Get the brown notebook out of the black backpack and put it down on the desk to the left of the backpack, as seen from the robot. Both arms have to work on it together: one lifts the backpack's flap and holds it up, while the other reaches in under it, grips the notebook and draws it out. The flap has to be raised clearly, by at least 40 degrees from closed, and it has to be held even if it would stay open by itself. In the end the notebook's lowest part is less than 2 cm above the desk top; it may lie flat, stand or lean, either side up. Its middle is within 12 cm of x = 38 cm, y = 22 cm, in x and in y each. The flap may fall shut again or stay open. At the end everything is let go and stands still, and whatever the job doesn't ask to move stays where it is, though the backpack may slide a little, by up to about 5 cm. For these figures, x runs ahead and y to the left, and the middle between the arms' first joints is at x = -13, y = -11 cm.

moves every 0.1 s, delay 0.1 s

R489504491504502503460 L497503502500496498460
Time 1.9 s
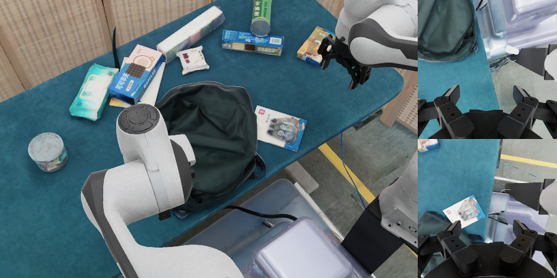C557 R587746456500600497567497426085e665659370 L473741368500600503535503406085e515660255

R478508482508503506460 L495507504500492495460
R469513471511505508460 L492510506499488493460
R475513469509505507468 L492510506499489493467
R477514466510505508484 L491513508498488491481
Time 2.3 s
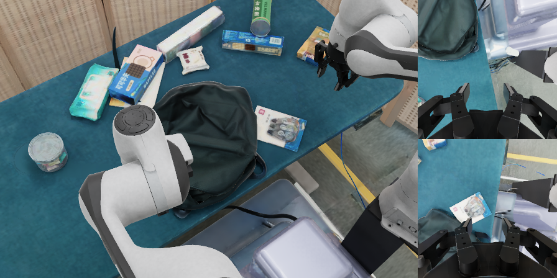C557 R580748454496600504565505425046e666660368 L472742368501600504540503408049e515660256

R477513466511506509493 L491514511498487490493
R473514464512507511500 L491515512498485490500
R480512470509506509500 L492512512498488491500
R481513469509506509500 L491512512498488491500
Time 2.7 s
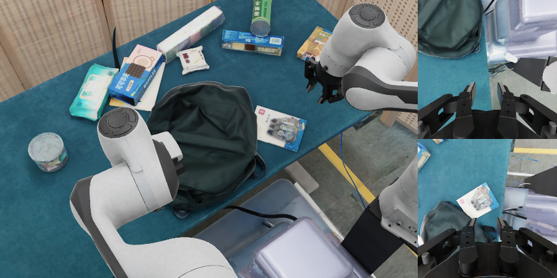C557 R571751446489598515561519423034e669663364 L469744369507600504550500413036e513658260

R479514470510506510500 L491512512498487491500
R475516467512507511500 L490513512499485490500
R482514472509505508500 L491512510499488492500
R482514472509505508500 L491513510498487491500
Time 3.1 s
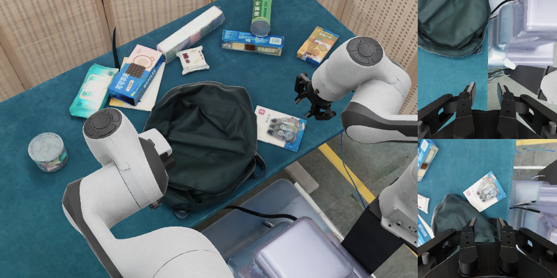C557 R563755437482595527556532424034e671665360 L467747371514599504559496419036e511656264

R481514472510506509500 L491513511498486491500
R476515470511507511500 L490513512498485490500
R483514475509506508500 L491512511498488492500
R482516475509505508500 L490513511498488491500
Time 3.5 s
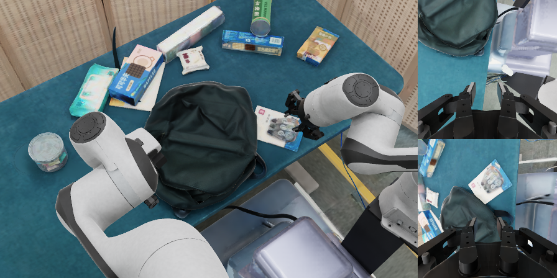C557 R555758429476589538549545426034e670667357 L465749372520598506567491426036e509654268

R480518475509506508500 L490513512499487491500
R475520474511507509500 L489514512499485490500
R481518480508506507500 L490512510498488492500
R479520480508506507500 L490513510498488491500
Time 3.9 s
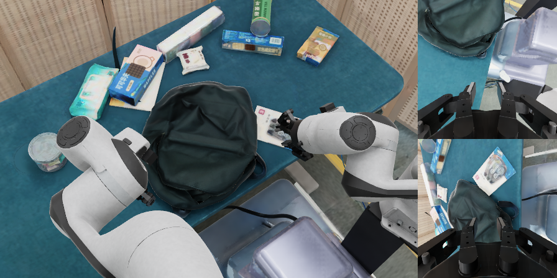C557 R548762420470582549542558430034e667670350 L463752374525596508574486434036e507653273

R475519479508506507500 L490513512498487491500
R469521475510507508500 L489514513498485490500
R475517480508506506500 L490512511498488492500
R474516481509506507500 L489513510498488492500
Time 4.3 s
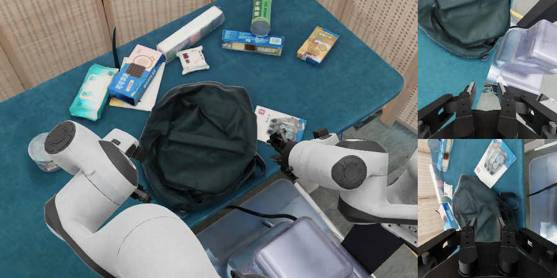C557 R542768413467574558534567434034e661674342 L461754376531594510580480443036e504652277

R473514482511506508500 L489513511498487491500
R470515480514507510500 L488514512499485490500
R476510487513505508500 L489512510499488492500
R475511488515506509500 L489513510498487492500
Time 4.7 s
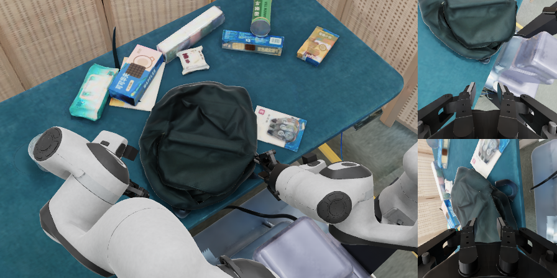C557 R534775404465569564527573437034e653681334 L459757378536592514584474452036e502652281

R475512489516507509500e490567458 L489514510498487492500
R471517485517508510500 L488514512498485491500
R476513490515507508500 L489513510498488492500
R473515491516507509500 L489514510498488492500
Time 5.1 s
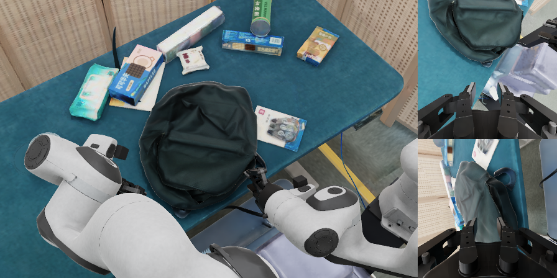C557 R528780399464560571520580443034e650692325 L457759379540590517587469461036e500651284

R472518492516507510500 L488514511498487491500
R470522489515507511500 L488514511499486491500
R474519492513506510500 L489513510499488492500
R475519495512506509500e491574485 L489513509498489493500
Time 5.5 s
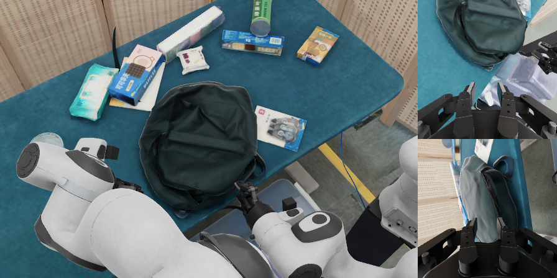C557 R521787393464547581511588454034e646710317 L455762381544587522588462472036e497651289

R478516498511505508500e492570489 L490511508498490494500
R480515499510505508500 L491510508498491494500
R482514499510504507500 L492509508499492495500
R485513500508504506500 L493509507499493495500
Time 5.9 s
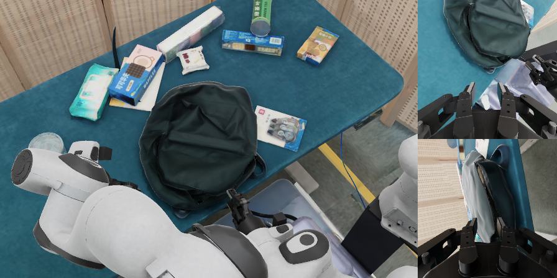C557 R516792391464537586504592461034e644725314 L453764382546585524588458479036e495652291

R487511501506503506500 L493508507499493495500
R489509501505503505500 L493508506499494496500
R490508501504503505500 L493507506499494496500
R491509501504503504500 L494507506499495496500
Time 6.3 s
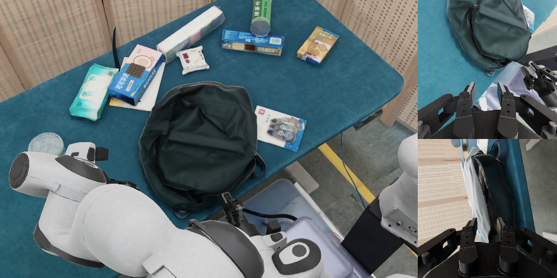C557 R513795390464531588500594467034e642733314 L452765383547584526588456483036e494652293

R491509501504503504500 L494507506499495496500
R492508502503503504500 L494507505499495497500
R494506503503502504500 L495506505499496497500
R496504503502502503500 L495506504499497497500
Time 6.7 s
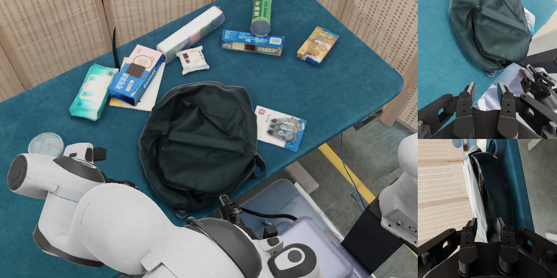C557 R511796389465529589498595469034e641736314 L451765383548584527588454485036e494652294

R497503504502502503500 L496505504500497498500
R498502503501502503500 L496505504500497498500
R498502503501502503500 L496505503
R498502503 L497504502
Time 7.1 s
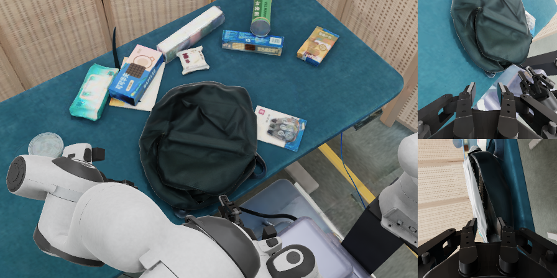C557 R511797390465528590497595469034e641738314 L451766384548583528587453487036e493652295

R498502502 L498502502
R498501502
hold
hold
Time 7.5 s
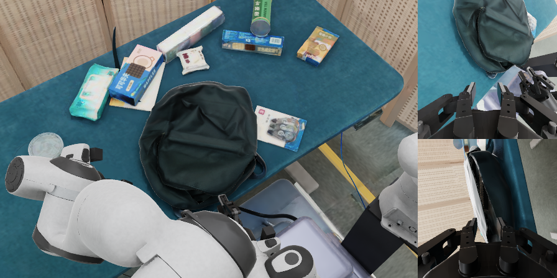C557 R510797390466526590495595471034e640740314 L450767384549583528587453488036e492652296

L502499499
R502500498 L502499499
R502500499 L502499499
R502500499 L502499499
R502499499 L502499499
R502499499 L502499499
R502500499 L502499499
R497501510 L510502499500494496500
R491502521499502499500 L518505499499488492500
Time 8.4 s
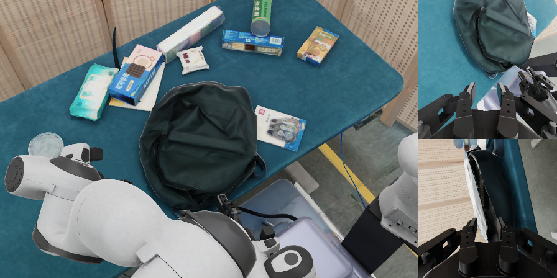C557 R510797391465525590495596471034e640741314 L450767385549582529587452488036e492652296

R488501531 L524508497498483489500
R485501538 L527510496498480488500
R486497531 L528509495497478488500
R489493522 L530507495497478489500
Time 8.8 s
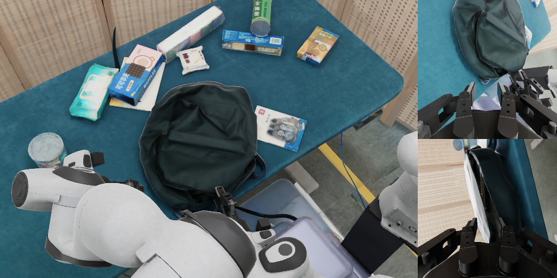C557 R507798398468526591493595470034e635741314 L455770385553577536582443502036e492652296

R494486511500497498500 L531505496497478489500
R498481504501497498500 L533504497498478489500
R501474503501497497466 L533504498498478488500
R503468504501497497466 L532505497498478488500
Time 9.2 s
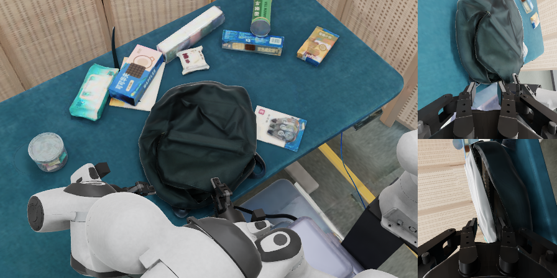C557 R505795402468526591492595470033e632741315 L462773385553571547572433520036e494652294

R504464504493497498469 L531506497497478488500
R505464503484497499485 L531506498497478488500
R506469504475498500494 L531506499497478488500
R508473504470498501495 L531506499497479488500
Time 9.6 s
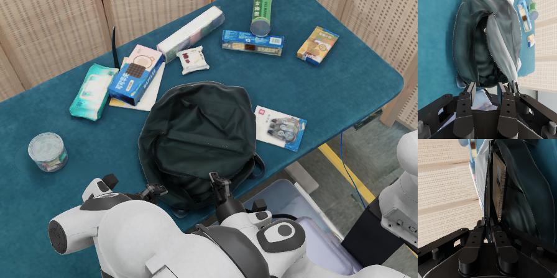C557 R504784404466528590490594467005e633735315 L470776386550564558556425535036e496652291

R508475508468498501495 L530506500497479488500
R509478512467498501495 L530506501497479487500
R509483515467498501495 L529507503497479487500
R509485517467498501495 L528508504497479487500
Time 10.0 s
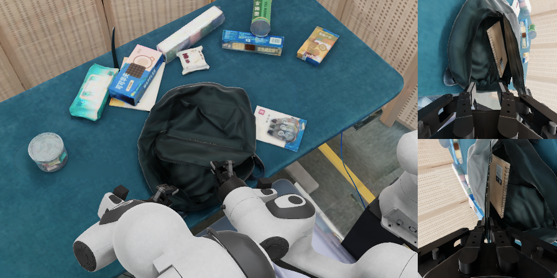C557 R505774407464548580487582445005e631714317 L477780387544559568536419547036e497651291

R509488519467497501495 L525509508497480487500
R510490520467497501495 L523510510497480487500
R510493522467497501496 L521512520497487491500
R510495523467497501496 L521515528497494495500
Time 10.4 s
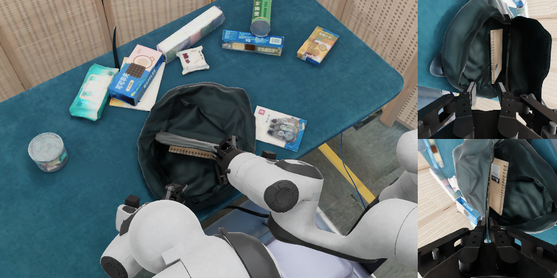C557 R506766414461566564483563424005e628689329 L484781390535554576514416553036e498651292

R510498524467496502496 L521518537497499498500
R510501525468496502496 L519520543
R510505523470495502496 L518522545497501501500
R510509518473494502496 L516522541497502501500
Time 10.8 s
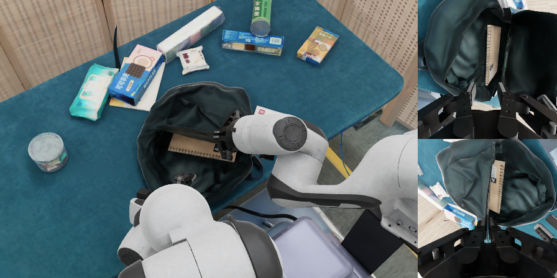C557 R507761423458580544480539410005e626668349 L490783399534553578508416553036e498652299

R508512513477494502496 L514521535497502501500
R506513505484494501496 L509517525498501501500
R504514502488494500496 L506514521
R504513499491495500496 L506512518
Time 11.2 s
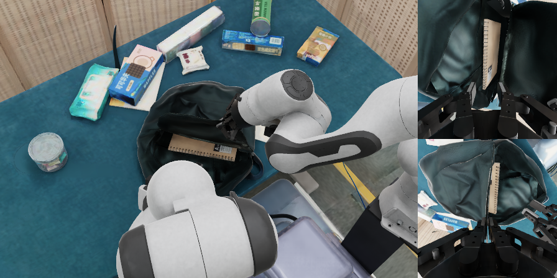C557 R509761429456586525479518404005e627657370 L493786408534553577508416554036e497654309

R503510499492495501496 L507510517
R502509499492495501496 L507509516
R502509500493495501496 L508509515
R501510500493495500496 L507510514
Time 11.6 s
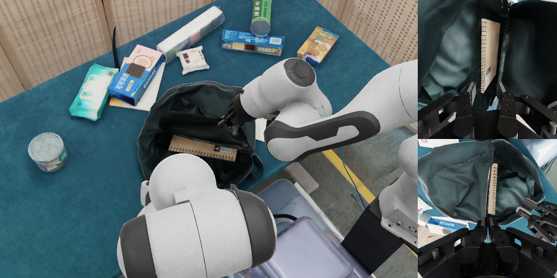C557 R510761431454587519479510403005e628655377 L495787411534553577508416554036e497655312

R501510500493495500496 L507510514
R500509500493495500496 L507510514
R499509498495495500496 L506509511
R499508496496495499496 L505509509
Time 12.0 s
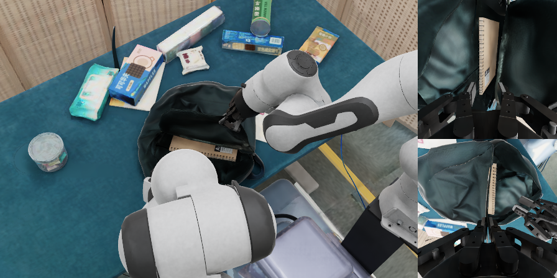C557 R511762433453587514480505402005e628654380 L496788414534553577508416554036e497655315

R498508495498496499496 L503508507
R498508494498496499496 L503507505
R498507494498496499496 L503507505
R498507495498496499496 L503506505
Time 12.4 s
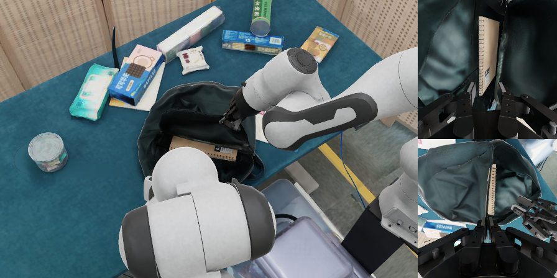C557 R511762433453587513480504402005e628654382 L496788415534554577508416554036e497656316

R498506495499496500496 L503506505
R498504496 L502505504
R498501497 L501503502
R498499499
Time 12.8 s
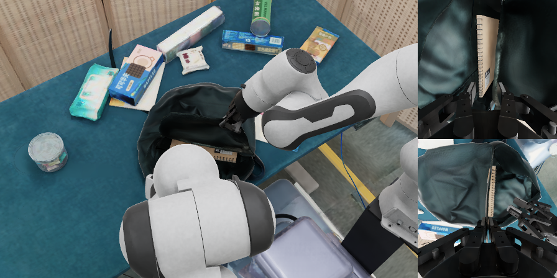C557 R511764432454588510483502401005e628653384 L497789416534555577509417555036e497656317

hold
L499498499
L499498499
L499498499
L499498499
L499498499
L500498499
L499498499
L500498499
L502510507497500500500
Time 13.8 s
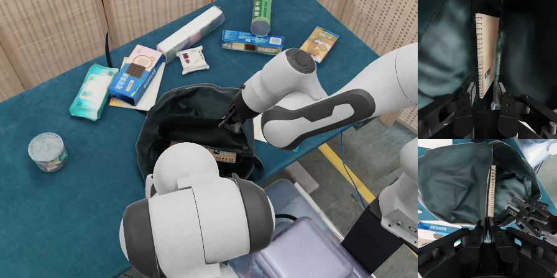C557 R510764432453588509484502401005e627653385 L497790416534555576510417555036e497657319

L505522516494500501500
L507532523492500501500
L512543529494500500500
L514550531497500499500
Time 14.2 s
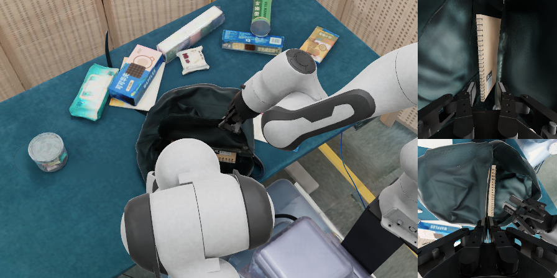C557 R510764432453588510484502401005e627653385 L497793419533558575511419558036e497658322

L511544524
L511535525502501499500
L511524528505501498500
L511513529509501498500
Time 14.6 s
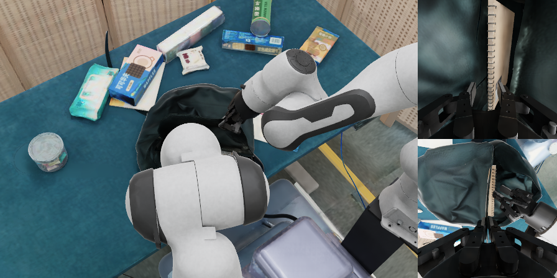C557 R510764432453588510484502401005e627653385 L500803425533558574510420559036e497665334

L511509528511501497500
L509507520510501498500
L507505515508501498500
L504502512505501498493
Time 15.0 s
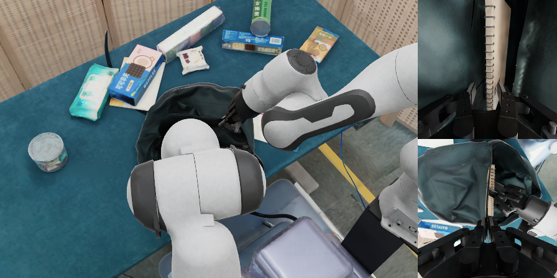C557 R510764432453587510484503401005e627653385 L503806431533552579509415552036e496668339

L503501510504501498493
L502500509503501498494
L502502506
L501501505
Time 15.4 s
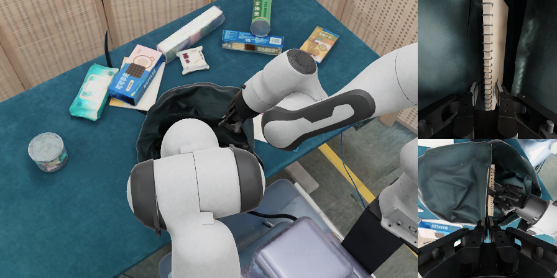C557 R510764432453587510484503401005e627653385 L503806432534549580509414549029e496669340

L500500504
L500498504502500499471
L500497504503500499471
L499494502504500499473
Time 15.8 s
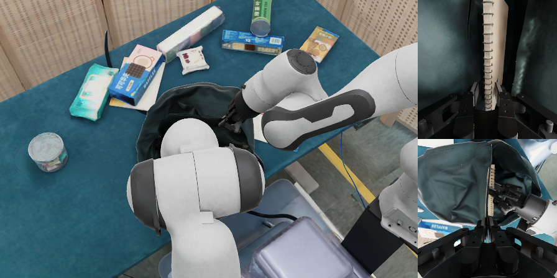C557 R510764432453587510484503401005e627653385 L503805432534548581509413548021e496669340

L498496497503500499486
L497492493504500499487
L497486490506500498487
R501501498 L496478481504500498490
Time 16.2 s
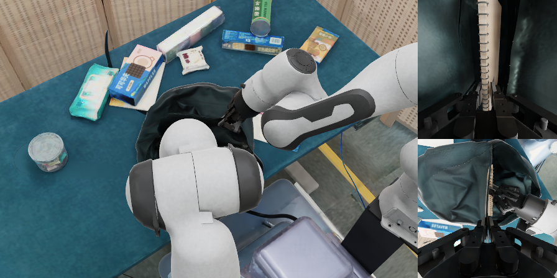C557 R510764432452587510484503401005e627653385 L503804433535545582509411545013e495669340

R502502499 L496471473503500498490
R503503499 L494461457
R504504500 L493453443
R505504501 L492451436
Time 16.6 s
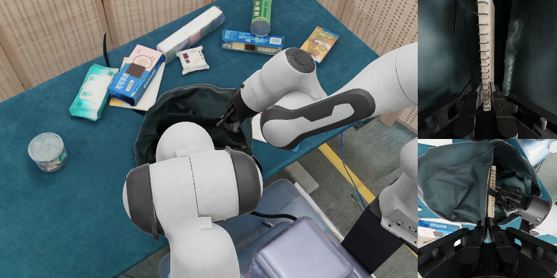C557 R509763431452587509485502401005e627653384 L502800429534543584509410542010e495666336

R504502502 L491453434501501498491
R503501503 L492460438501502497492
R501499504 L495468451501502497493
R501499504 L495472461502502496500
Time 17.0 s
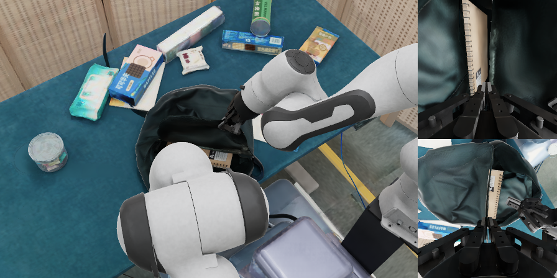C557 R510764431453588509485502401005e627653384 L498791416533542585509409542001e496658322

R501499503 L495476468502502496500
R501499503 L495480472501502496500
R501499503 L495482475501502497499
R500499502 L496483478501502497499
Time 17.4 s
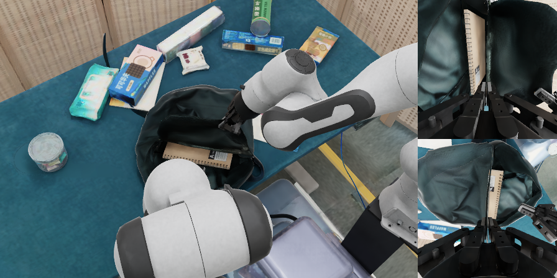C557 R510764431453588509484502401005e627653384 L495785408533541585509409540001e496655312

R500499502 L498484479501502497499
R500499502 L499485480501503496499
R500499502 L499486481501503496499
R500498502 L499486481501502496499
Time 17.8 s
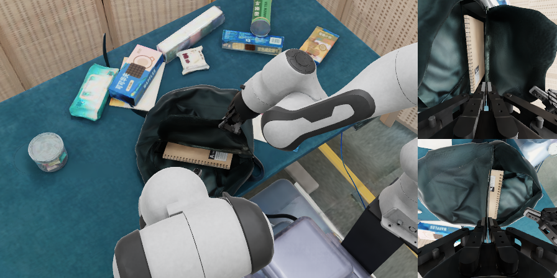C557 R510764431453588509484502401005e627653384 L493783406533540585509409539001e496653308

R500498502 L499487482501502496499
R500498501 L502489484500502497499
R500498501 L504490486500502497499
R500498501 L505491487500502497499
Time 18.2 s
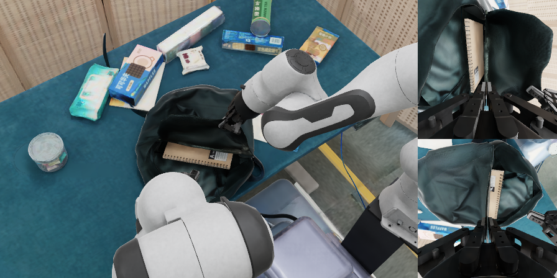C557 R511764431453588509484502401005e627653384 L491782404533540586509408539001e496653306

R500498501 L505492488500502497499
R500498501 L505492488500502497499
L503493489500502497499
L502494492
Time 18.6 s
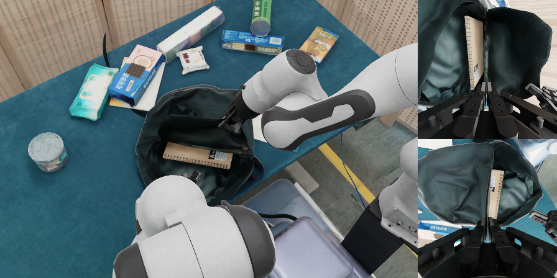C557 R511764432453588510484502401005e627653384 L492781402534539585508408539001e496653303

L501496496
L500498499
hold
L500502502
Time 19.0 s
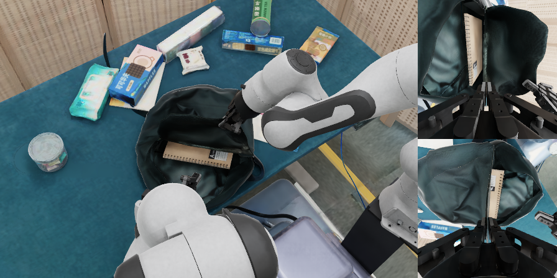C557 R511764432453588510484503401005e628653384 L493779400536538585507408539001e497652300

L499502502
L499503502
L499503502
L499503502
L499503502
L499503502
L499503502
L502512513496501501535
L505522525492501502535
L505522524492501502534
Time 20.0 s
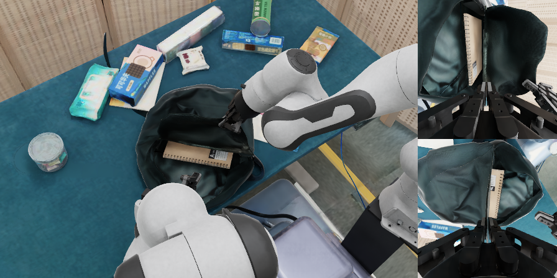C557 R511764432453588510484503401005e628653384 L492779401536538585507408539008e497652301

L510531531489502502522
L513537534487502502511
L511532528489501502500
L512534529489500502500
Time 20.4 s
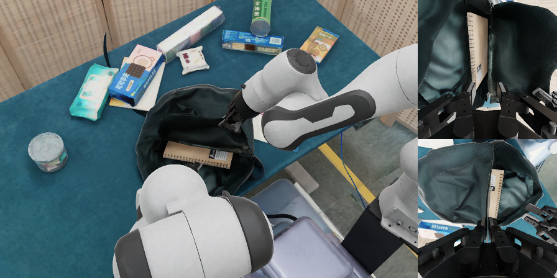C557 R511764432453588510484503401005e628653384 L493784408537546581509412546036e496654310

L511533526489500502500
L511532525490499502500
L510524520492499502500
L510522517493499502500
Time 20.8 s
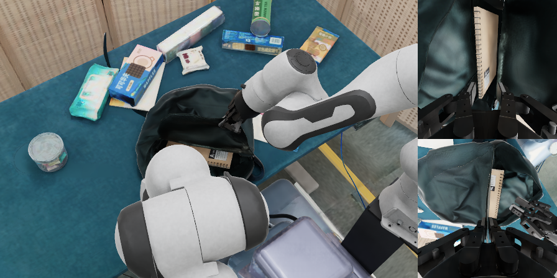C557 R511764432453588510484503401005e628653384 L495792414538553576511416553036e495657319

L509520515494499502500
L509518513494498502500
L509516512494498501500
L509515511495498501500
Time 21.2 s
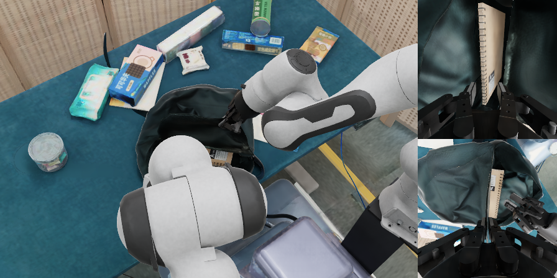C557 R511764432453588510484503401005e628653384 L496796417538557573513419557036e495660325

L510514511495499501500
L509514510495499502500
L510514510495499502500
L509512509496499501500
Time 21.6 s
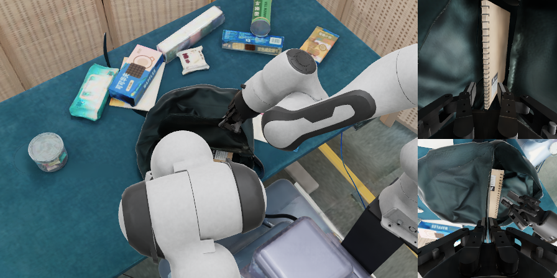C557 R511764432453588510484503401005e628653384 L496799419538559571513420559036e495661328

L509509507497499501500
L508507505497499501500
L508505504497498501500
L508504503
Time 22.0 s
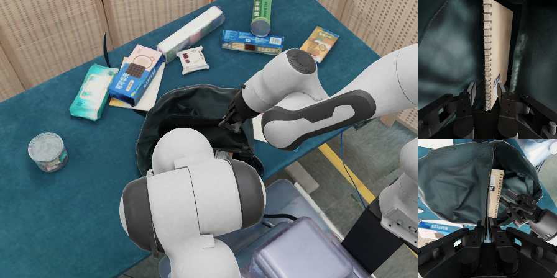C557 R511764432453588510484503401005e628653384 L497801420537560570514421560036e495662330

L508504504
L508503504
L505503503
L502502502
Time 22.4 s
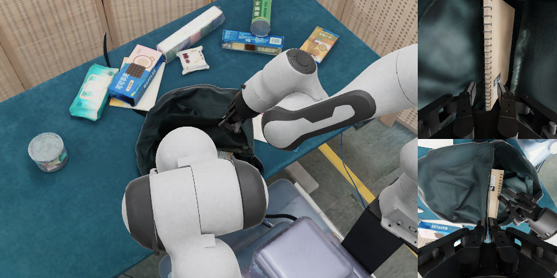C557 R511764432453588510484503401005e628653384 L498801421537562570514422562036e496662330

L498502500
L497500500
L497499500
L497499500
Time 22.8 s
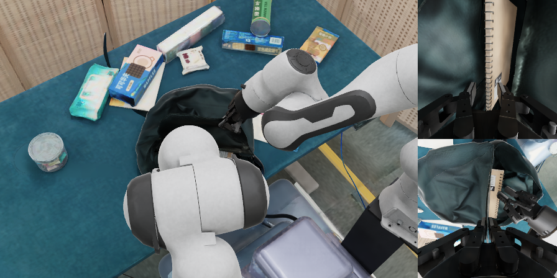C557 R511764432453588510484503401005e628653384 L499802421536562569513423563036e496663331

L497499500
L497499500
L497499499
L498499499
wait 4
L504504508504501499500
L508509516507501499500
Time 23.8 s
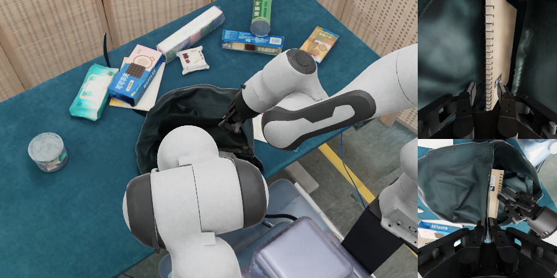C557 R511764432453588510484503401005e628653384 L499802421536562570513423562036e496663331

L510513520509501498500
L510516522509501498500
L508515518508501498500
L505511514508500498500
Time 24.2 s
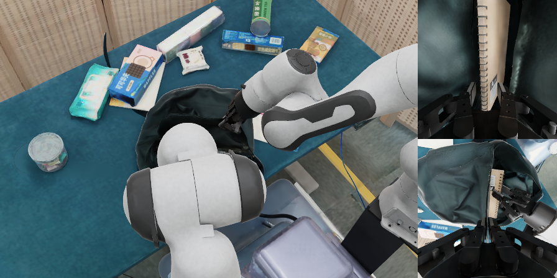C557 R511764432453588510484503401005e628653384 L501803426537555575512418555036e496665335

L502506509506500498494
L501502505505500499494
L500500502503500499493
L500498501
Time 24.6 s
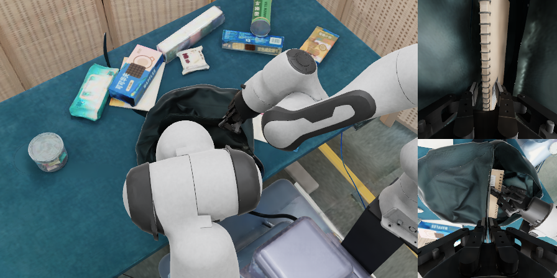C557 R511764432453588510484503401005e628653384 L502805428537551578511415551030e495668338

hold
L502498499
L502498499502501499472
L502497499503501499472
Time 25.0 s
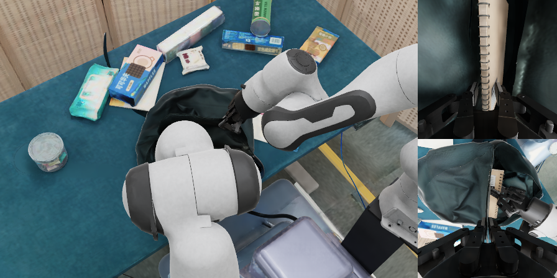C557 R511764432453588510484503401005e628653384 L501805428537550578511414550028e494668338

L502496499504501499473
L501499495503500499485
L502501491500500498488
L502499491500500498488
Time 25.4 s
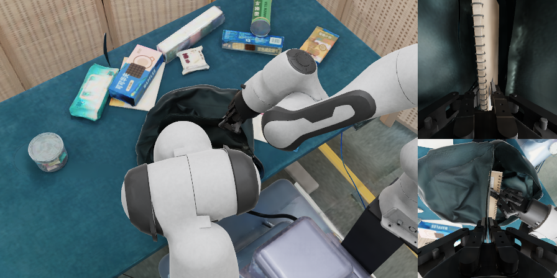C557 R511764432453588510484503401005e628653384 L501803430538547580511412546012e494668338

L502493489501500498488
L501488488
L500479482502500498490
L499470476503500498490
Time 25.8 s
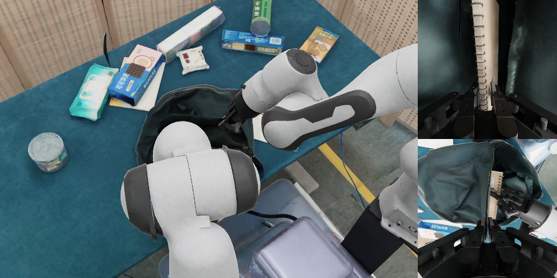C557 R511764432453588510484503401005e628653384 L501803429538546580511412545012e494667337

L496460462504500498490
L495452451505501498490
L495451445505502498490
L497454442504503498491
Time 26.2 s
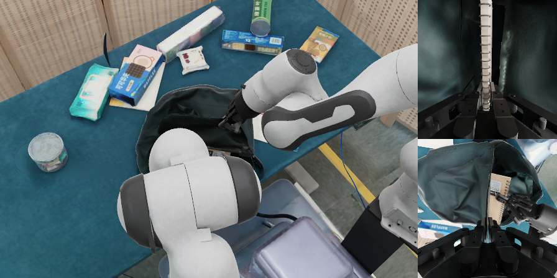C557 R511764432453588510484503401005e628653384 L498797423536544582510410544009e494663330

L499461444503503498492
L503467458503503497492
L502470467503503497492
L500473474503503496492
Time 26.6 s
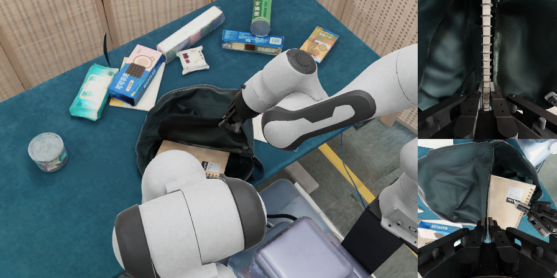C557 R511764432453588510484503401005e628653384 L495789410535543583510410542008e495656317

L498476478503503496492
L498477480503503496492
L499479482503503497492
L500479484502503497492
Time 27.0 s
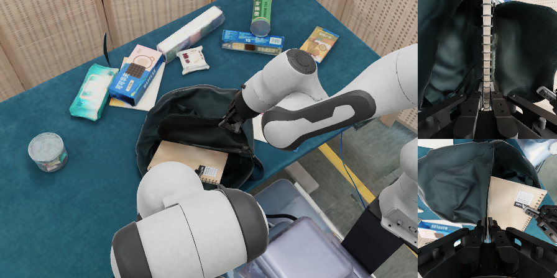C557 R511764432453588510484503401005e628653384 L493786405536542583510409541008e495655311

L501479485502502497492
L501479486503502497492
L500479486503502497492
L500479487503503497492
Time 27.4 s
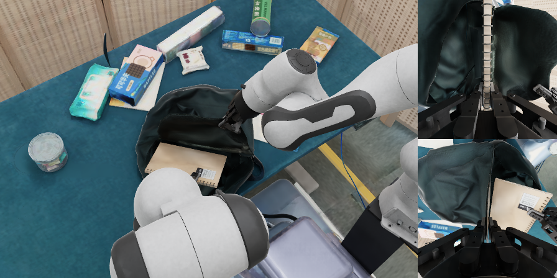C557 R511764432453588510484503401005e628653384 L491785403536541583510409541008e495654308

L502480490503502497492
L503482492502502497492
L505484493502502497492
L506486493501503497492
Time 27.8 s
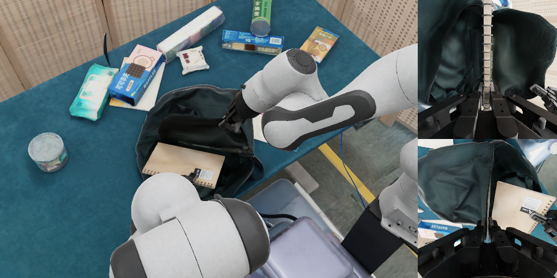C557 R511764432453588510484503401005e628653384 L490783402536540584509409540008e495653306

L506487492501503497492
L506488493501502498492
L504491494
L503495496
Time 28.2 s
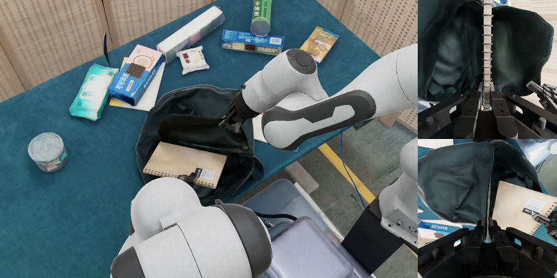C557 R511764432453588510484503401005e628653384 L491781401538539584508408539008e496653303

L502498498
hold
L499502502
L499503502
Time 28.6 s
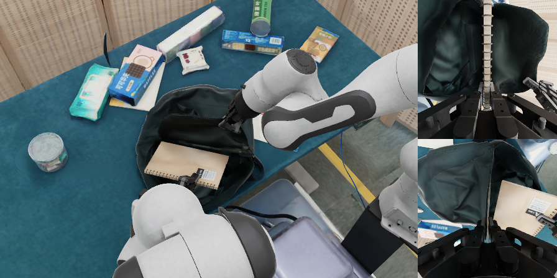C557 R511764432453588510484503401005e628653384 L492779399539538584508408538008e496652300

L499503502
L499503502
L499503502
L499503502
L499503502
L499503502
L486502496500503500492
L472500489500505500492
L461499485501505499492
L454499484501505499492
L455500484501506499492
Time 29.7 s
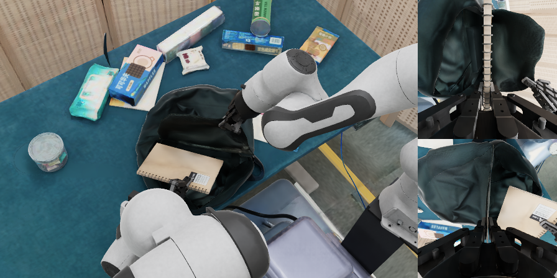C557 R511764432453588510484503401005e628653384 L485778396544538582510408537008e494652299

L458502486500506499492
L458503487500507499492
L458504488500507499492
L459505489501508499492
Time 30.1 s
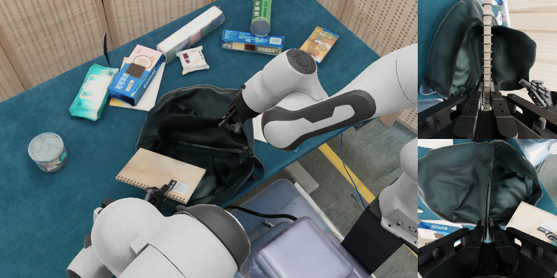C557 R511764432453588510484503401005e628653384 L472777389549537579512408536008e490653300

L457506490501508499492
L456508490500508499492
L457508491500508499492
L455509492500508499492
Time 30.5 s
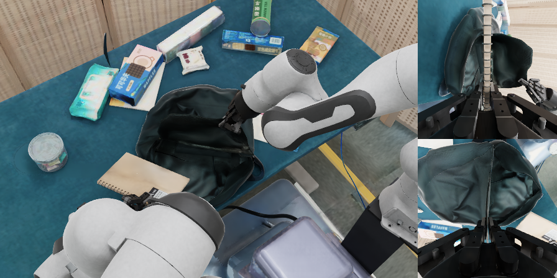C557 R511764432453588510484503401005e628653384 L459777384555536576515407534008e483655304

L455510492501508499492
L456511493501508499492
L455514494501509499492
L455517494501509500492
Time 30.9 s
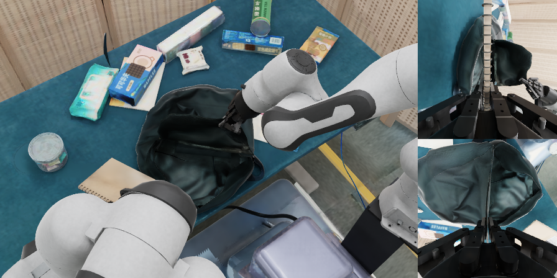C557 R511764432453588510484503401005e628653384 L446778379560536572516407533008e475659311

L457518495502509500492
L459525496502510500492
L461530497503510500492
L464533499503510501492
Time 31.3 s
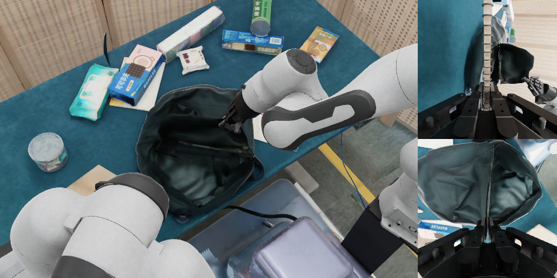C557 R511764432453588510484503401005e628653384 L434783375565536567517407533008e465666317

L473540503504511501492
L482546506504511501492
L489546509504511500492
L495543511504508500492
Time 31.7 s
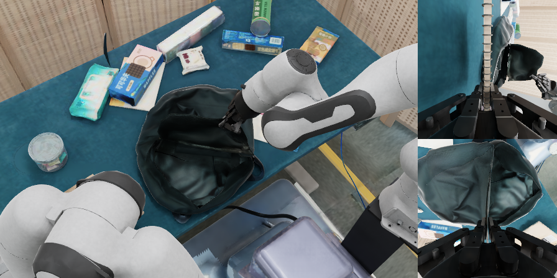C557 R511764432453588510484503401005e628653384 L425793372570536562520407532008e454677324

L497537511504506500492
L498525511504504501492
L498514511505502501492
L498510512503501501492
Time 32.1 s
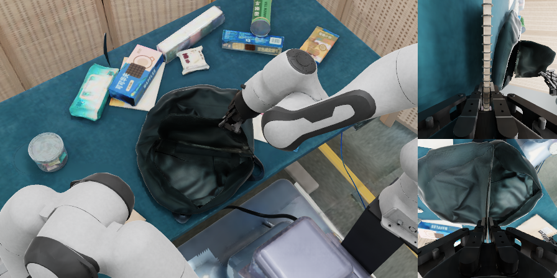C557 R511764432453588510484503401005e628653384 L425803372573534559520406529008e448686328

L498509512
R500500500500500500530 L498511513498501505521
R500499500500500500530 L498514512494501508521
R501498500500500500529 L497517512490501511521
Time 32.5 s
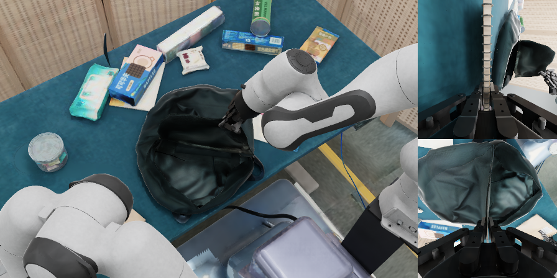C557 R511764432453588510484503401012e628653384 L424804372573534559521407529013e448686329

R501496499499500500515 L499515511488501512511
R506487497 L498509507490501510500
R510478496 L495502502493501507500
R517465495 L484498492496500506500
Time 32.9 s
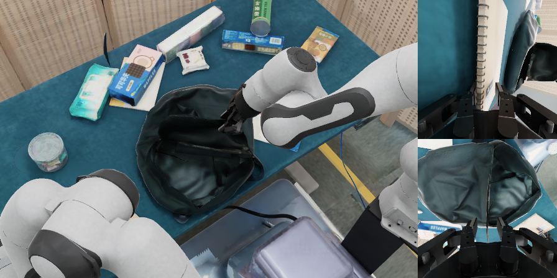C557 R511764432453588508484501401034e628653383 L423809373571546554528412538029e450686331

R523454493 L473497483498499505500
R523455492504501500500 L471497483499499504500
R519465493505501500500 L468489482500499503500
R515479494504502500500 L470482486
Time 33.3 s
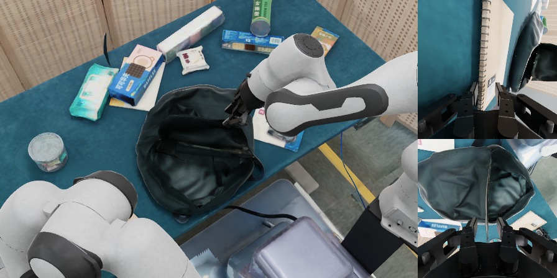C557 R514754431453588506485499401034e634654376 L417809367569550553531414541029e449685329

R513491496503502500500 L473479489
R512498498502502499500 L481483497
R511500498 L488481503
R510499498 L494480507
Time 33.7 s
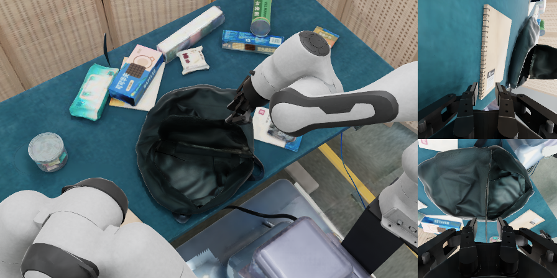C557 R515751431453588508486501401034e637655371 L409804360568550553531414541029e447685326

R509498498 L498478509
R507497498 L498477509
R505497499 L498477508
R502498499 L499479508
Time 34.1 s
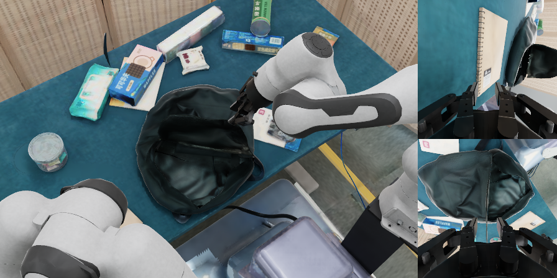C557 R517751430453588509485502401034e638656369 L408800360569550553531414541029e447684325

L499481508
L500482508
R499502501 L500483508
R498502501 L501484508
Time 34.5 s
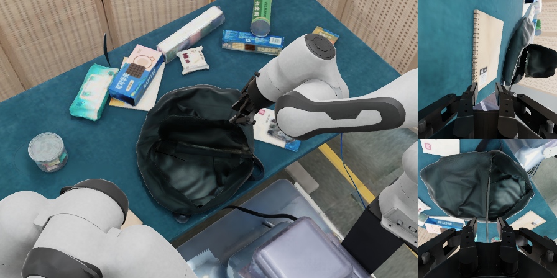C557 R518750430453588510484503401034e639656368 L407797359569550553531414541029e448682324

R498502501 L501487509
R498501501 L502489509
R498501501 L502491509
R498501501 L502492509
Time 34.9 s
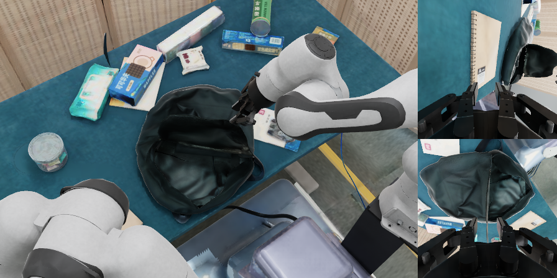C557 R518750430453588510484503401034e639656368 L407795359569550553531414541029e449681323

R498501501 L502493509
R498501501 L502493509
R498501501 L502493509
R498501501 L503495508
R498501501 L503497506
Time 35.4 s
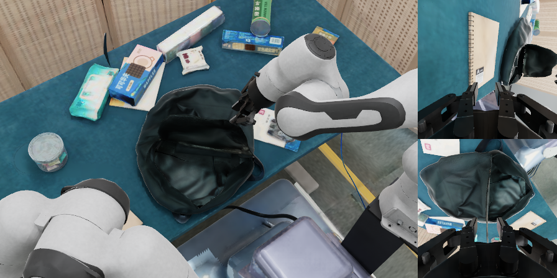C557 R518750430453588510484503401034e639656368 L406794360569550553532414541029e449680323

R498501501 L503500504
R498501500 L502502501
R498501500 L501503499
R497500500 L500503499
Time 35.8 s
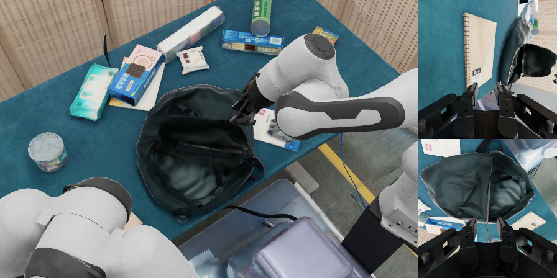C557 R518751430454588510484503401034e639656368 L407793362569550552532414540029e450680323

R498499500 L499502500
R498499500 L498501500
L498500501
L498500501
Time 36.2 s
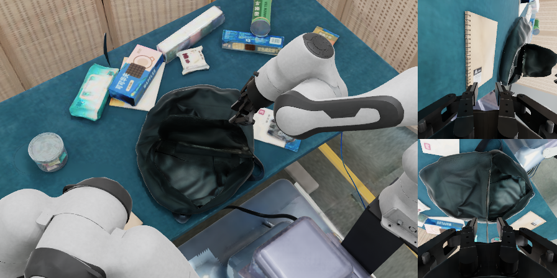C557 R517751430454588510484502401034e639656368 L408793361569550552532414541029e450680323

hold
hold
hold
hold
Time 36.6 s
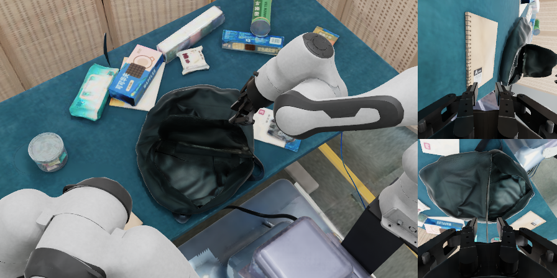C557 R517751430454588510484502401034e639656369 L407793361569551552532414541029e450680323

hold
hold
hold
hold
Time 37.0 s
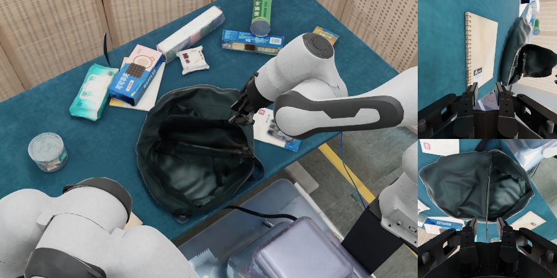C557 R517751430454588510484502401034e639656369 L407793361569551552532414541029e450680323

hold
hold
hold
hold
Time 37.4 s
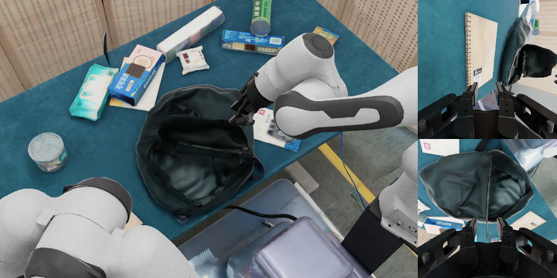C557 R517751430454588510484502401034e639656369 L407793361568550553532414541029e450680323

done
